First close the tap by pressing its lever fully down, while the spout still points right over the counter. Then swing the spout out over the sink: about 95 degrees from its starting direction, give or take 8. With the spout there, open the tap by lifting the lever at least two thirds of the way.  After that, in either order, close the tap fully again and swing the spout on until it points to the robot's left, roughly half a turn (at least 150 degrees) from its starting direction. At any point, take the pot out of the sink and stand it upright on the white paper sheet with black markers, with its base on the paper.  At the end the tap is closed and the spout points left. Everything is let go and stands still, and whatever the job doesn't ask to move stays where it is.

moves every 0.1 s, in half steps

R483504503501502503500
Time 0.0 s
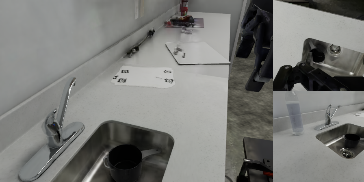C529 R545542335496597525484524404088e667483325

R468510508498502506500
R442516515498504511490
R425522523498508513490
R413526531498510513486
R408526535498512513494
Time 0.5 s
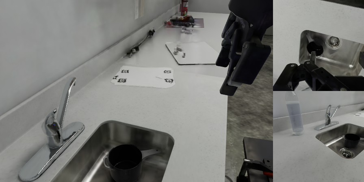C529 R535545336490597523481521404074e662481326

R405526536498512513489
R404522533499512516494
R403518532499510516489
R403516532500510514494
R401514531500510514489
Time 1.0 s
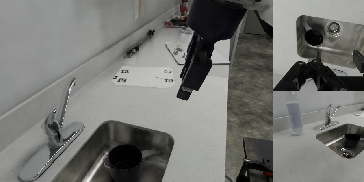C529 R519551341482596522475517405059e651478328

R399516530500512514495
R399516530500512514489
R399518530499510516494
R398518528499510516488
R398518528499510516492
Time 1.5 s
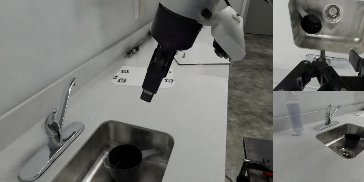C529 R503556345474594521469512406044e639476331

R398516528500510514488
R398516528499510516494
R396518527499510516489
R396518530499510516494
R398518528499510516489
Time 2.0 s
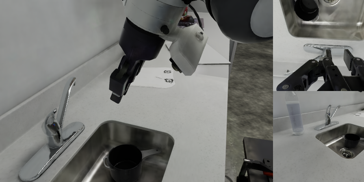C529 R487560350466592521463508407028e626475335

R396518527497510515494
R400516525497510515490
R408514523497510515495
R427508519498508511500
R439506517498506511500
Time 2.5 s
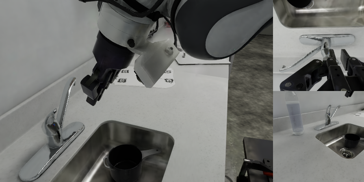C529 R474565353461590522459504409017e614477340

R447500515499504509500
R452498514499504509500
R461496512500504507500
R465496513500504507494
R468496512500504507494
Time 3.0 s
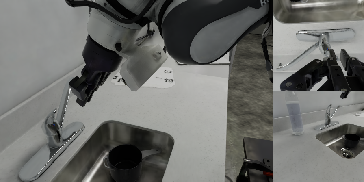C529 R468566354458588521458502409016e609479343

R468498512500504507495
R470498514501504506500
R470498514501504506500
R471496515501504506500
R475494512501502506500
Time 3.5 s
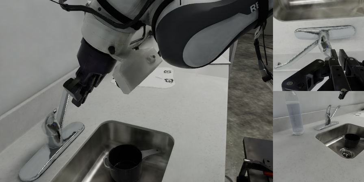C529 R465567355457588522456501410011e606480344

R481494511
R485492512
R488492511
R488492511
R488492511
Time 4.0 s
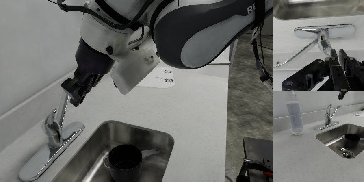C529 R464567355456587522457501410011e606480344

R489494510
R494496506
R496498502
hold
hold
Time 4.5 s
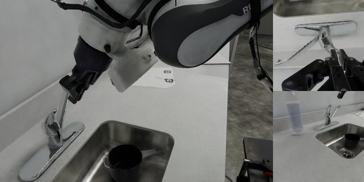C529 R462566357455587522456500410011e605480345

hold
hold
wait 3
R481504507
R459506511
R435510519
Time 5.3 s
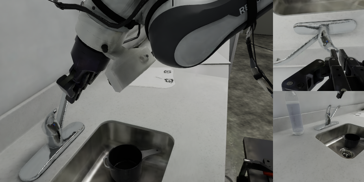C529 R460566357455586522456500410011e603481346

R416514526
R405518531
R400518532
R408522528
R419526521
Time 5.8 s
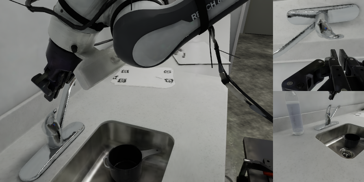C529 R445568363454586522455499411011e591488352

R442538512
R461548505
R478554500
R489554498
R505538496
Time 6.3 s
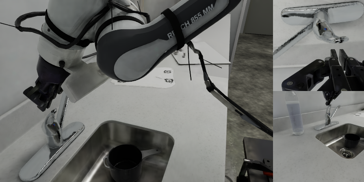C529 R439577364456587521456499410011e583494354

R519524496
R539512495
R557508494
R571506494
R580506495
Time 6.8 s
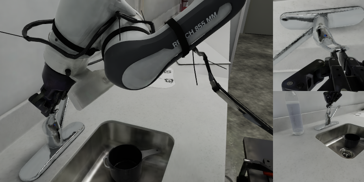C529 R441580364454587521456498410011e584494354

R582514496
R580522495
R572526497
R563528496
R553522496
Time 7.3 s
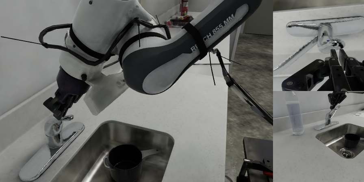C529 R449583364454586522456499410011e589490353

R543516497
R538512496
R537512498
R529490500
R521470502
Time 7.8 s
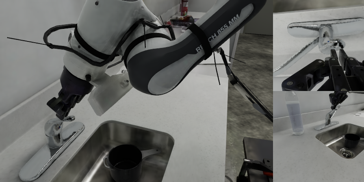C529 R451582364454586522456499410011e590489352

R509458508
R497450515
R485460533
R473472552
R463486571
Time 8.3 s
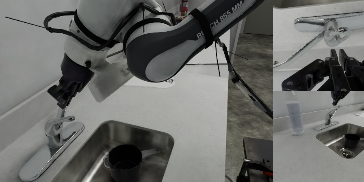C529 R451576369454586524454500411011e592488352

R453498582498496496500
R445506588498494496500
R439512589498494496500
R435512589498494496500
R434512586497494498500
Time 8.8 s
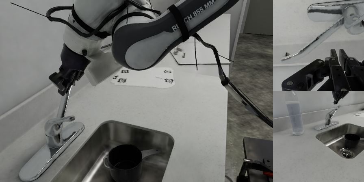C529 R445577385455586524454501411011e588492358

R434510586497494498500
R434510586497494498500
R435508589497496498500
R435510589497494498500
R435514584497494498500
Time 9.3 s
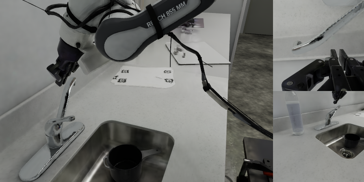C529 R438578402455586524454501411011e581500365

R438518576497494498500
R446516553497494498500
R451526538497494498500
R457530525497494498500
R462532518498494499500
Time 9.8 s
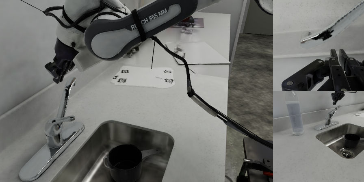C529 R433581411456586524454500411011e576508369

R466532511498494499500
R470530509498494499500
R472524506498494499500
R473522504500494500500
R475514502500494500500
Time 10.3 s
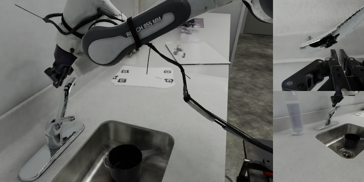C529 R431586413456587523453500412011e573512371

R476514501501494498500
R475516502501494498500
R476518503501494498500
R479516503501494498500
R481512504501494498500
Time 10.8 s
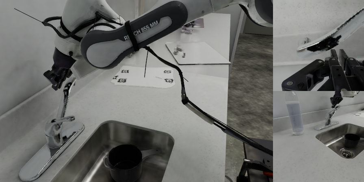C529 R430588413456587522453499411011e572514371

R482506502503494499500
R482502502503494499500
R483502501503494499500
R484502502503494499500
R486504500
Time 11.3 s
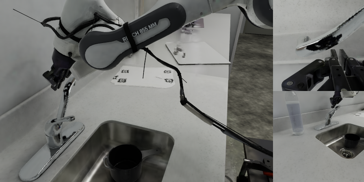C529 R428589413456587523455501411011e571515371

R490504501
R494502501
hold
hold
hold
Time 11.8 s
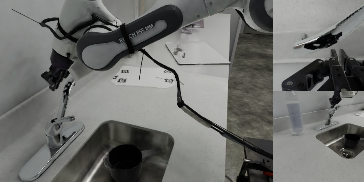C529 R427589413455587522456501410011e570517371

hold
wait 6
R516500501
R529500503
R544500502
R557496504
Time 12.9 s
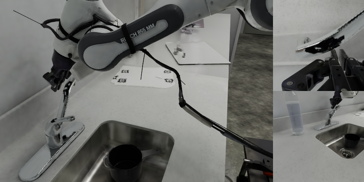C529 R429590414456587522456501410011e571515371

R578492501
R596492496
R613492485
R624494479
R630496466
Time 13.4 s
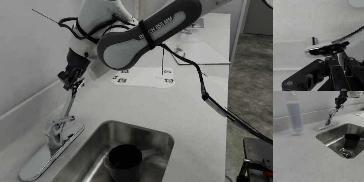C529 R441589414455587522457501410011e579505370

R631496457
R628498448
R625498441
R619498432
R616498425
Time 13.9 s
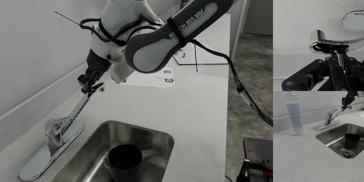C529 R457589406456587522457501410011e590492365

R606498419
R600498413
R590498406
R580498400
R569498399
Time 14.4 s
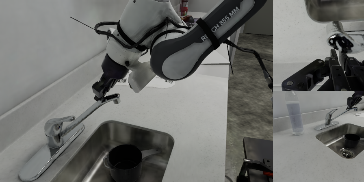C529 R469588393456587521457500410011e599485357

R559498403
R548498412
R539498418
R529498430
R523498439
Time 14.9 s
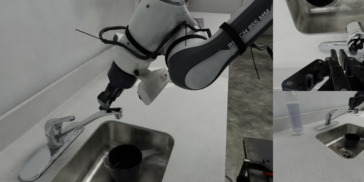C529 R475588379457588522456501410011e604481351

R520496448
R518496454
R516496465
R513496473
R512488493
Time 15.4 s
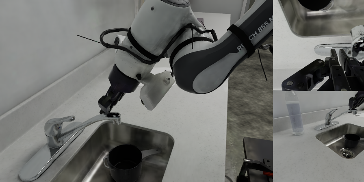C529 R476588375457587522456501410011e606481349

R512478510
R503462514
R495450516
R483442508
R471438500
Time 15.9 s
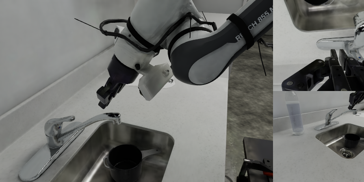C529 R475583377456587522455500411011e607480349

R468454479
R469470460
R468488436
R464502419
R461510414
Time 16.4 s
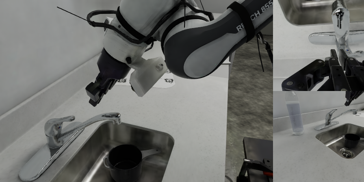C529 R470577371456587522456501410011e607480347

R459514420
R464512445
R466518461
R470524473
R474524478
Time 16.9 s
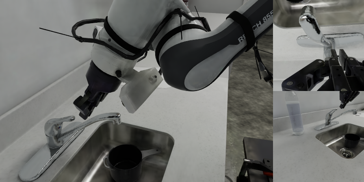C529 R466579360456587522457501410011e603481347

R477526485
R481524490
R482522495
R482520495
R482520495
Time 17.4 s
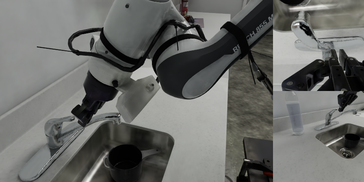C529 R465584359457588522456501410011e600483348

R481520497
R482518495
R482512495498500506500
R483506493498500506500
R483502493498500506500
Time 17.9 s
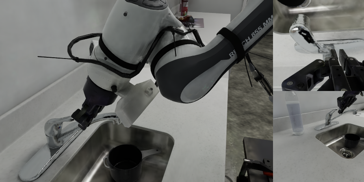C529 R465587359458588522456502410011e598484349

R483500493498500506500
R483500493498500506500
R486502493498500506500
R487502494
R491502496
R494500498
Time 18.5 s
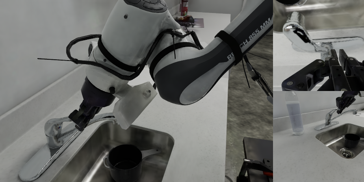C529 R463587358456587521456500410011e597484349

hold
hold
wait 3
R487500506
R471500512
R459490511
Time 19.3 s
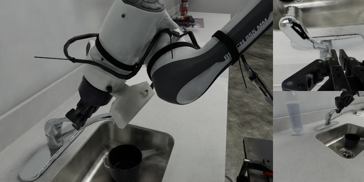C529 R460586359455587521456499410011e596485349

R451482509
R449478505
R445472500
R446472495
R446476495
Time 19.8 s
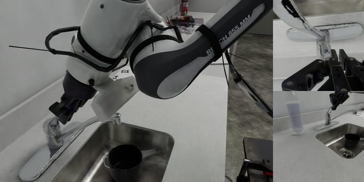C529 R452582359454586522454499411011e592488350

R452482497
R459486497
R471492500501496496500
R483496501501496496500
R499482502501496496500
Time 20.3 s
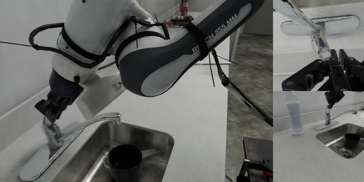C529 R447581358454586522455499411011e588490351

R511466502501496496500
R512450503501496496500
R513436506501496496500
R508432510502496494500
R505434515502498494500
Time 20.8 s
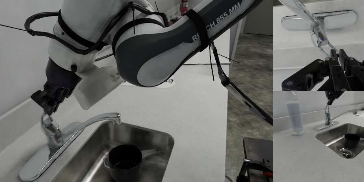C529 R446574359453586523455499411011e589489350

R505450511502496494500
R505466503499496494500
R510482499499496494500
R513490499498496492500
R516496498498496492500
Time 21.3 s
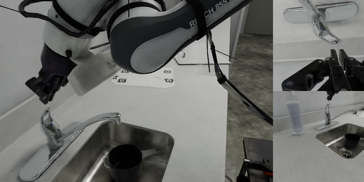C529 R444568360453585524454499411011e590489350

R517496497498496492500
R515498495498496492500
R515498495498496492500
R514496497499496494500
R510496499
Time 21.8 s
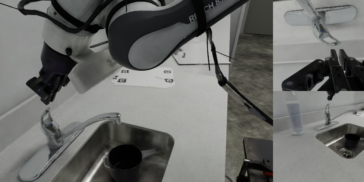C529 R445568360455587522455500410011e590489350

R509496501
R506498502
R504500501
R504502501
R503504499
R503504499
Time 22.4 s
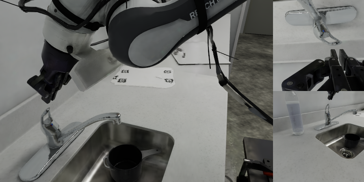C529 R446568360456587522456500410011e590488350

R503502499
hold
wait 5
R478502507
R457504515
R439510520
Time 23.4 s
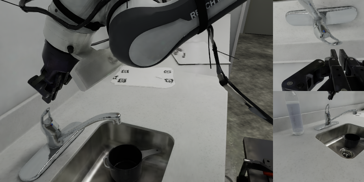C529 R445568360455587522456500410011e590489350

R424518524
R428536522
R436552518
R452562511
R460564507
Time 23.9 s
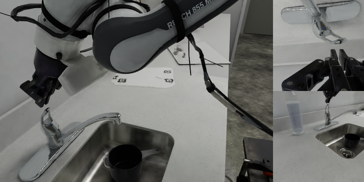C529 R439574363457588521455499411011e584493353

R475548505
R488532504505498503500
R509520504
R528516501
R547516502
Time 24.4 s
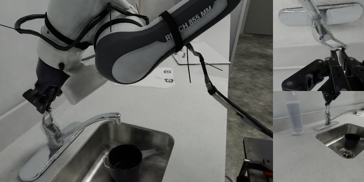C529 R439578364455587520457499410011e583494353

R561516502
R567518501
R569520500
R560524499
R553528499
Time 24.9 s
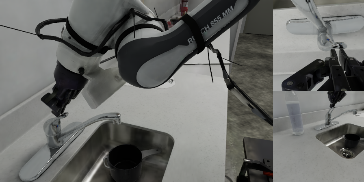C529 R448580364455587520457499410011e589490352

R543530497
R534528499
R523520498
R518518498
R518518498
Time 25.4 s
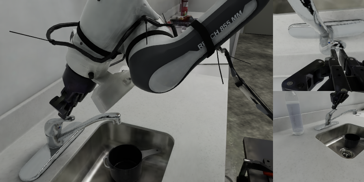C529 R452582364454586521457499410011e592488352

R518518498
R517498497
R516478498
R518470505499502494500
R521464509498502492500
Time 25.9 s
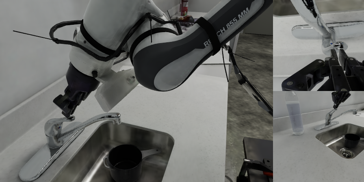C529 R454581364455587522456500410011e593487351

R532468521493500486500
R546472532490498482500
R558478543488496478500
R566482548488494475500
R569484548486494474500
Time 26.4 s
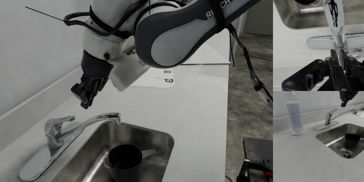C529 R467579372469593518454501411011e599483351

R567484544484494473500
R553492532485494478500
R539500521486494481500
R519516508488494485500
R504530498489494488500
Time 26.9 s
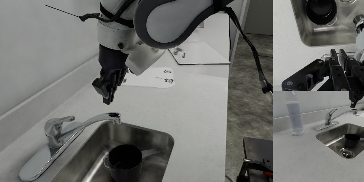C529 R478581378483598512454502411011e602482351

R491536492489494491500
R482542488488494492500
R475530479491494496500
R470516469491494499500
R468502458493494500500
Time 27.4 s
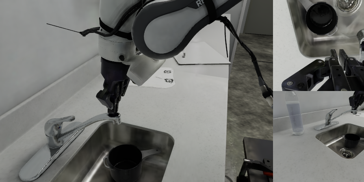C529 R481589376489599509455503411011e600483353

R468492450493494503500
R465490436495496504500
R465488426495498504500
R457488412
R452488402
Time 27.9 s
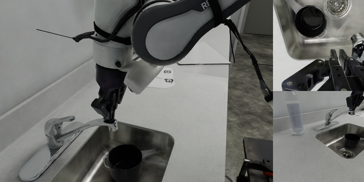C529 R479589365489599507457502410011e599484351

R443488398
R436488401
R422488408
R408490414
R394492421
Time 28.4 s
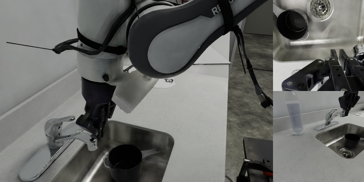C529 R474588349488599508457502410011e595485348

R386494425
R379494433
R380496443
R398496459
R403496470
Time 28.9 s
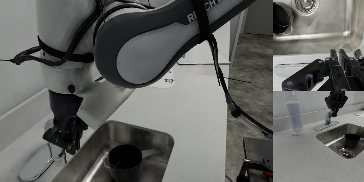C529 R462588338488599507457501410011e585491348

R410496477
R415496480
R420496483
R425496487
R431496488
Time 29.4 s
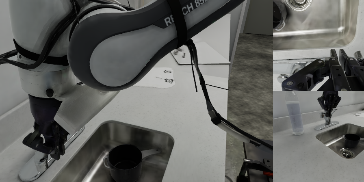C529 R455588335489599506457501410011e579497348

R434496490
R442496493
R444496494
R444496494
R444496494
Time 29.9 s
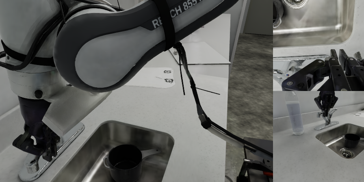C529 R452588334489599506457501410011e576499348

R450496496
R454496496
R458496499
R462496499
R462496499
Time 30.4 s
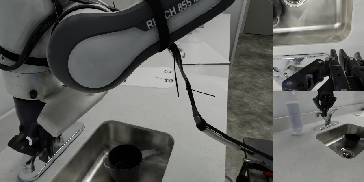C529 R450588333489599506457501410011e575501347

R464496500
R464494500
R467488502
R473482504
R482478505
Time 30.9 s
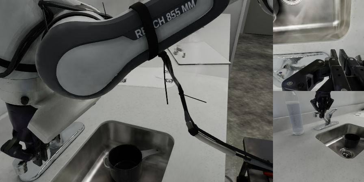C529 R447590333489599506457501410011e572504347

R489480505
R496486502
R502494501
R504500501
R506502499
R506502499
R506502499
R506502499
R504502501
R504502501
R504502501
R504502501
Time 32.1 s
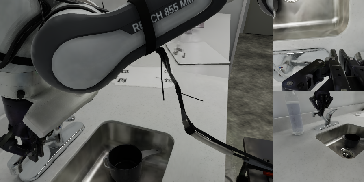C529 R445588333487599506456500410011e572504347

R504500501
hold
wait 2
R502496501
R522498510500496500500
R542498516502490501500
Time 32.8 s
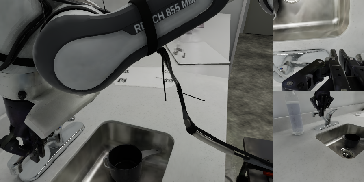C529 R446588333487599506457500410011e573503347

R562502529502484501500
R579504540502478501500
R586508547502476501500
R588512548500474500500
R587516545497474501508
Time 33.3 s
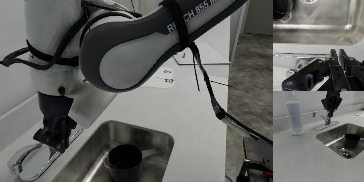C529 R457590343486599509467503406012e582494349

R586516544497474501508
R581516544497474501509
R580514543499474502500
R578512542499474502506
R575512542498474503500
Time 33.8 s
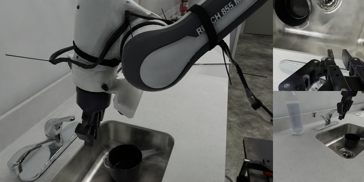C529 R471595354484598508480505402024e592487351

R574510541498474503507
R572510543498472503500
R569514541498472503506
R565518540499472504500
R558530536499470504506
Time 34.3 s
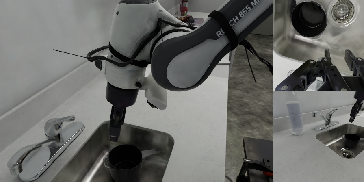C529 R485600364483598507495506400033e601483351

R551540531499470504500
R538554522499470504500
R528562516499470504500
R511566505499472504500
R497568501499476504500
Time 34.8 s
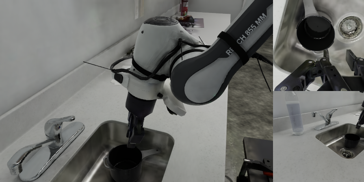C529 R494611369481598505510508401036e602482353

R486552500499482504500
R478548500501484503500
R475542502501484503500
R473538501501486503500
R472534499499486504500
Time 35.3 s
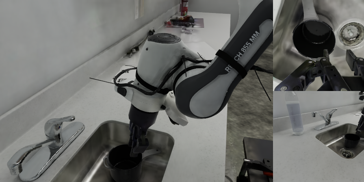C529 R495619370480598505517509402036e599485356

R473530497498488503500
R473528497499488502500
R475524498501490503500
R472524499501490503500
R472524499501490503500
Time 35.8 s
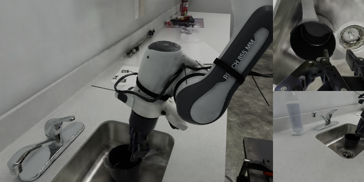C529 R495623370479598505521509403036e596486358

R473520497499492502500
R472514499498494503500
R472510499498494503500
R471506500499494504500
R473504501501494503500
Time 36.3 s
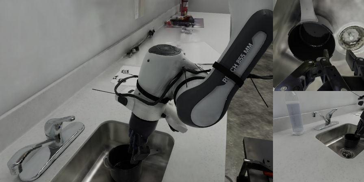C529 R495625369479598504522509403036e595487359

R474504500501494503500
R476504501
R478504500
R486504500
R493502500
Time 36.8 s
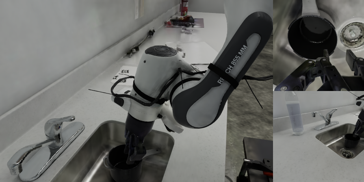C529 R492626369478597504524509403036e593489360

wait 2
R503498499
R503498499
R503498499
R504498501
R504498501
R504498501
R503498499
R503498499
R503514499
R503532499
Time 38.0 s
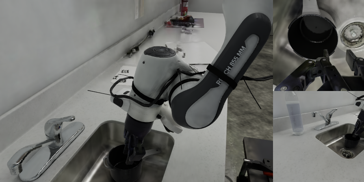C529 R491626369478597504525509404036e593489360

R503550499
R501564496497502501500
R499554494
R497552493
R493544496
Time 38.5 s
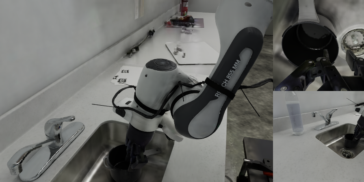C529 R493635370478597504527510404036e588493361

R491538496
R491534496497502501500
R488530497
R488528500
R488526500
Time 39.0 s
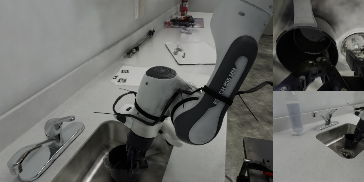C529 R493639369478598503527509404036e585495362

R488526500
R488526497
R488522497
R488518497
R489512498
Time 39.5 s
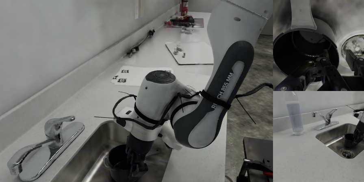C529 R493642369478598503528509404036e583497363

R489510498
R491508499
R491508499
R492508497
R494506498
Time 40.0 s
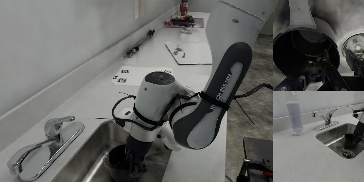C529 R492643369478597503526509404036e583498363

R496504499
hold
hold
hold
hold
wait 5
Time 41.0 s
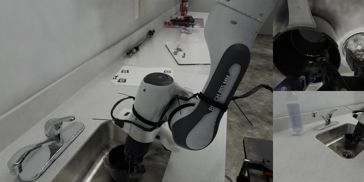C529 R492643369478597503526508404036e582498363

R503498499501500498464
R503498499501500498464
R503498499500500500467
R503498499500500500476
R502498501500500500486
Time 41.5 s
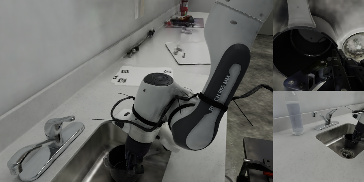C529 R492643369478597503526508404005e582498363

R502498501500500500495
hold
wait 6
R502476501
R502454501
R504416501
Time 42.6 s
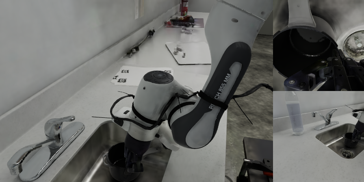C529 R491642369477597503526509404004e583498363

R508388498
R514372497
R518370495
R523380494
R524390492501496496496
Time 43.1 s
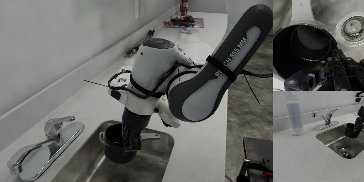C529 R490619369477597503523509403004e596487359

R522400495501496496496
R521406497
R519418496
R517430492498494499497
R515440491498494499497
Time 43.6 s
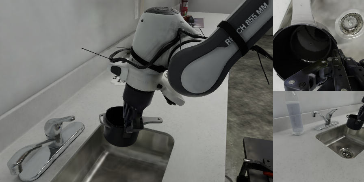C529 R491603370477597505523510403004e605481352

R514448493497494498497
R513458492497494498497
R510466492497496498497
R507478493
R505486492497494498497
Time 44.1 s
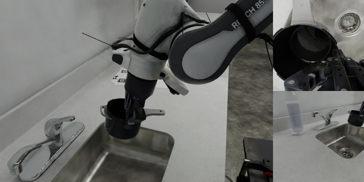C529 R492597370478597505523510403004e609479348

R503492492497494498497
R503496492496494499497
R501496491496496499497
R500496493496496499497
R502496494
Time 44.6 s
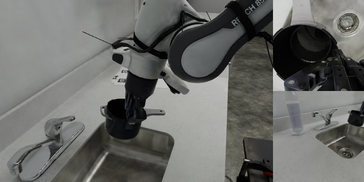C529 R493596369478597503525509403004e610479348

R501496496
R499496497
hold
hold
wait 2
R501500517
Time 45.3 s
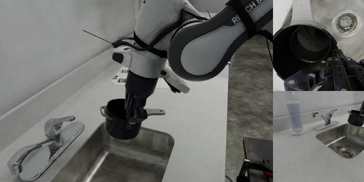C529 R493596369478597503525508404004e610479347

R502500533500502500497
R507500559500504500497
R508500579500506500497
R508502594500508500497
R507502598500508500497
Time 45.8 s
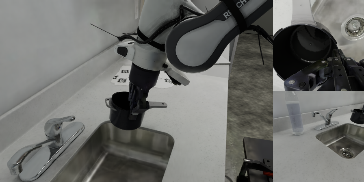C529 R495595379478597504523509403004e611479349

R504506596500508500497
R502508592498508499497
R500512591497508501497
R497514592497508501497
R498516594497508501497
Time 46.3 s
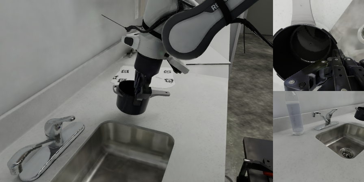C529 R498594398478597506516510402003e610480353

R497516596497506501497
R497516596498506499497
R497516596497508498497
R494516597497508498497
R496518598498508499497
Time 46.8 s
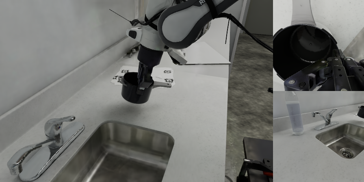C529 R501594414479597507511509401004e609481359

R495518599498506499497
R496520600498506499497
R498520602498506499497
R497520603500506500497
R497522603500508500497
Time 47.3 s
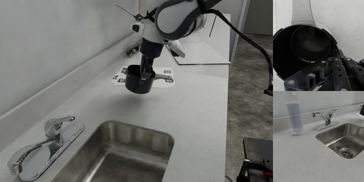C529 R503594431478597507506509401003e607484366

R497522603499508497497
R497524603499508497497
R499524604499506497497
R499524607501506498497
R499526607501506498497
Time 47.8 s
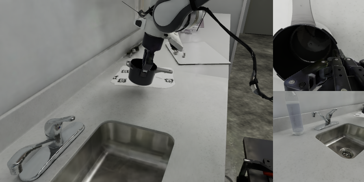C529 R505594450478597508500509400003e605489374

R499526607499506497497
R499526607501506496497
R498526609501506496497
R498528609502508497497
R499532607502508497497
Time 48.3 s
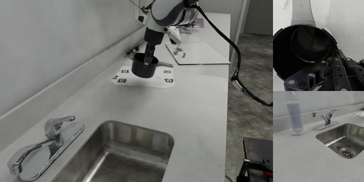C529 R507593468478597509495508400003e603494382

R499536600502506497497
R496536576501504496497
R494542563502504494497
R493546555503502495497
R494546549503502495497
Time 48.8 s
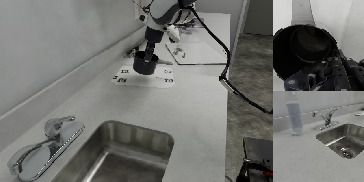C529 R508595479478597509491507401003e601500389

R497550541503502495497
R499550535503500495497
R499550528504500493497
R498548525504498493497
R497546522504498493497
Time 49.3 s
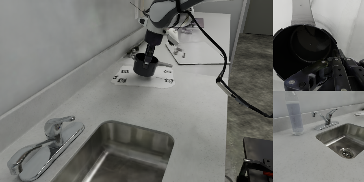C529 R508599482478597508490507401003e600503391

R497546519504498493497
R497546519504500493497
R498540518506500494497
R498536518506500494497
R498532518506500494497
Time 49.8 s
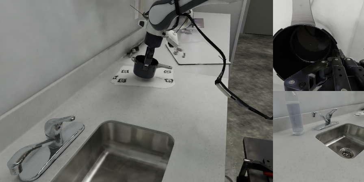C529 R508601483478597508491506401003e599505392

R496530517506500494497
R496530517506500494497
R496530517506500494497
R496528514505500496497
R493520510
R494510506
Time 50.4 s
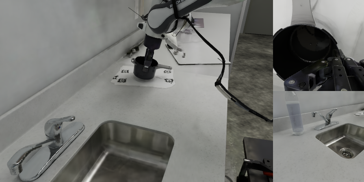C529 R508604484480598510492508401004e598507393

R497510505
R498508503
R499508502
R499508502
R500508500
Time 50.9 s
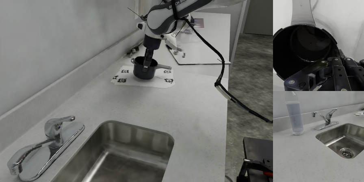C529 R507604485481598510491509401004e597507393

R500508500
R500506500
R500506500
R500506500
R500506500
R500506500
R500506500
R500506500500500500522
R500506500500500500522
R501506498500500500521
R502498497500500500512
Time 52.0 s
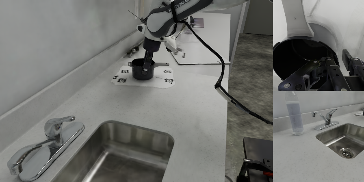C529 R507607485480597511491509401023e597508394

R502488497
R503482495
R503484495
R505488492
R507492490
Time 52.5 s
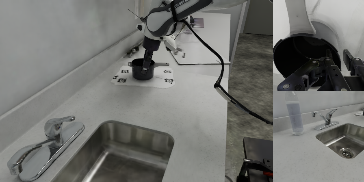C529 R506606486480597511491510401026e597508394

R508494491
R508498491
R509502489
R508484491497500498510
R506464494498500499510
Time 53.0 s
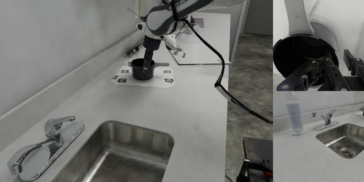C529 R507605485480597511491509401028e597507393

R506448494498500499520
R504438493499500502512
R508444488499500502528
R509452482499500502519
R513464477499502502532
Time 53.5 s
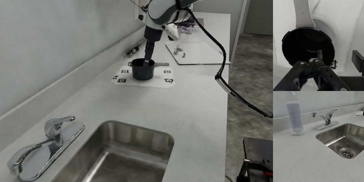C529 R508595484481598511492510401056e599503390

R515472474496502502524
R512480474496502502523
R511482476496502502514
R507490483497502505506
R503494488
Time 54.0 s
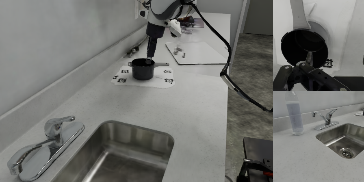C529 R511590480482598512492510401088e601499387

R500498493497502505500
R497500498497502505500
R494500498497502505500
R494500501
R494500501
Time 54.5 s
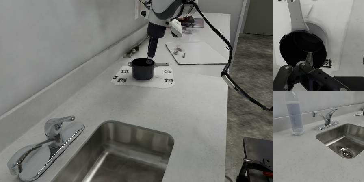C529 R511590479482598511491509401088e602498386

R494500501
R494500501
R494500501
R496500502
R498502503
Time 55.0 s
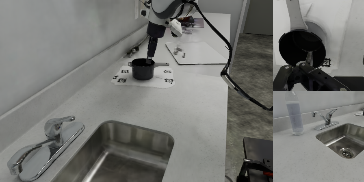C529 R511590479481598510490508401088e602498386

R498502503
hold
hold
hold
hold
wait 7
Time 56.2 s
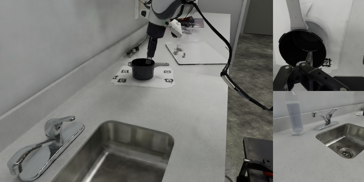C529 R511590479481598510491508401088e602498387

done
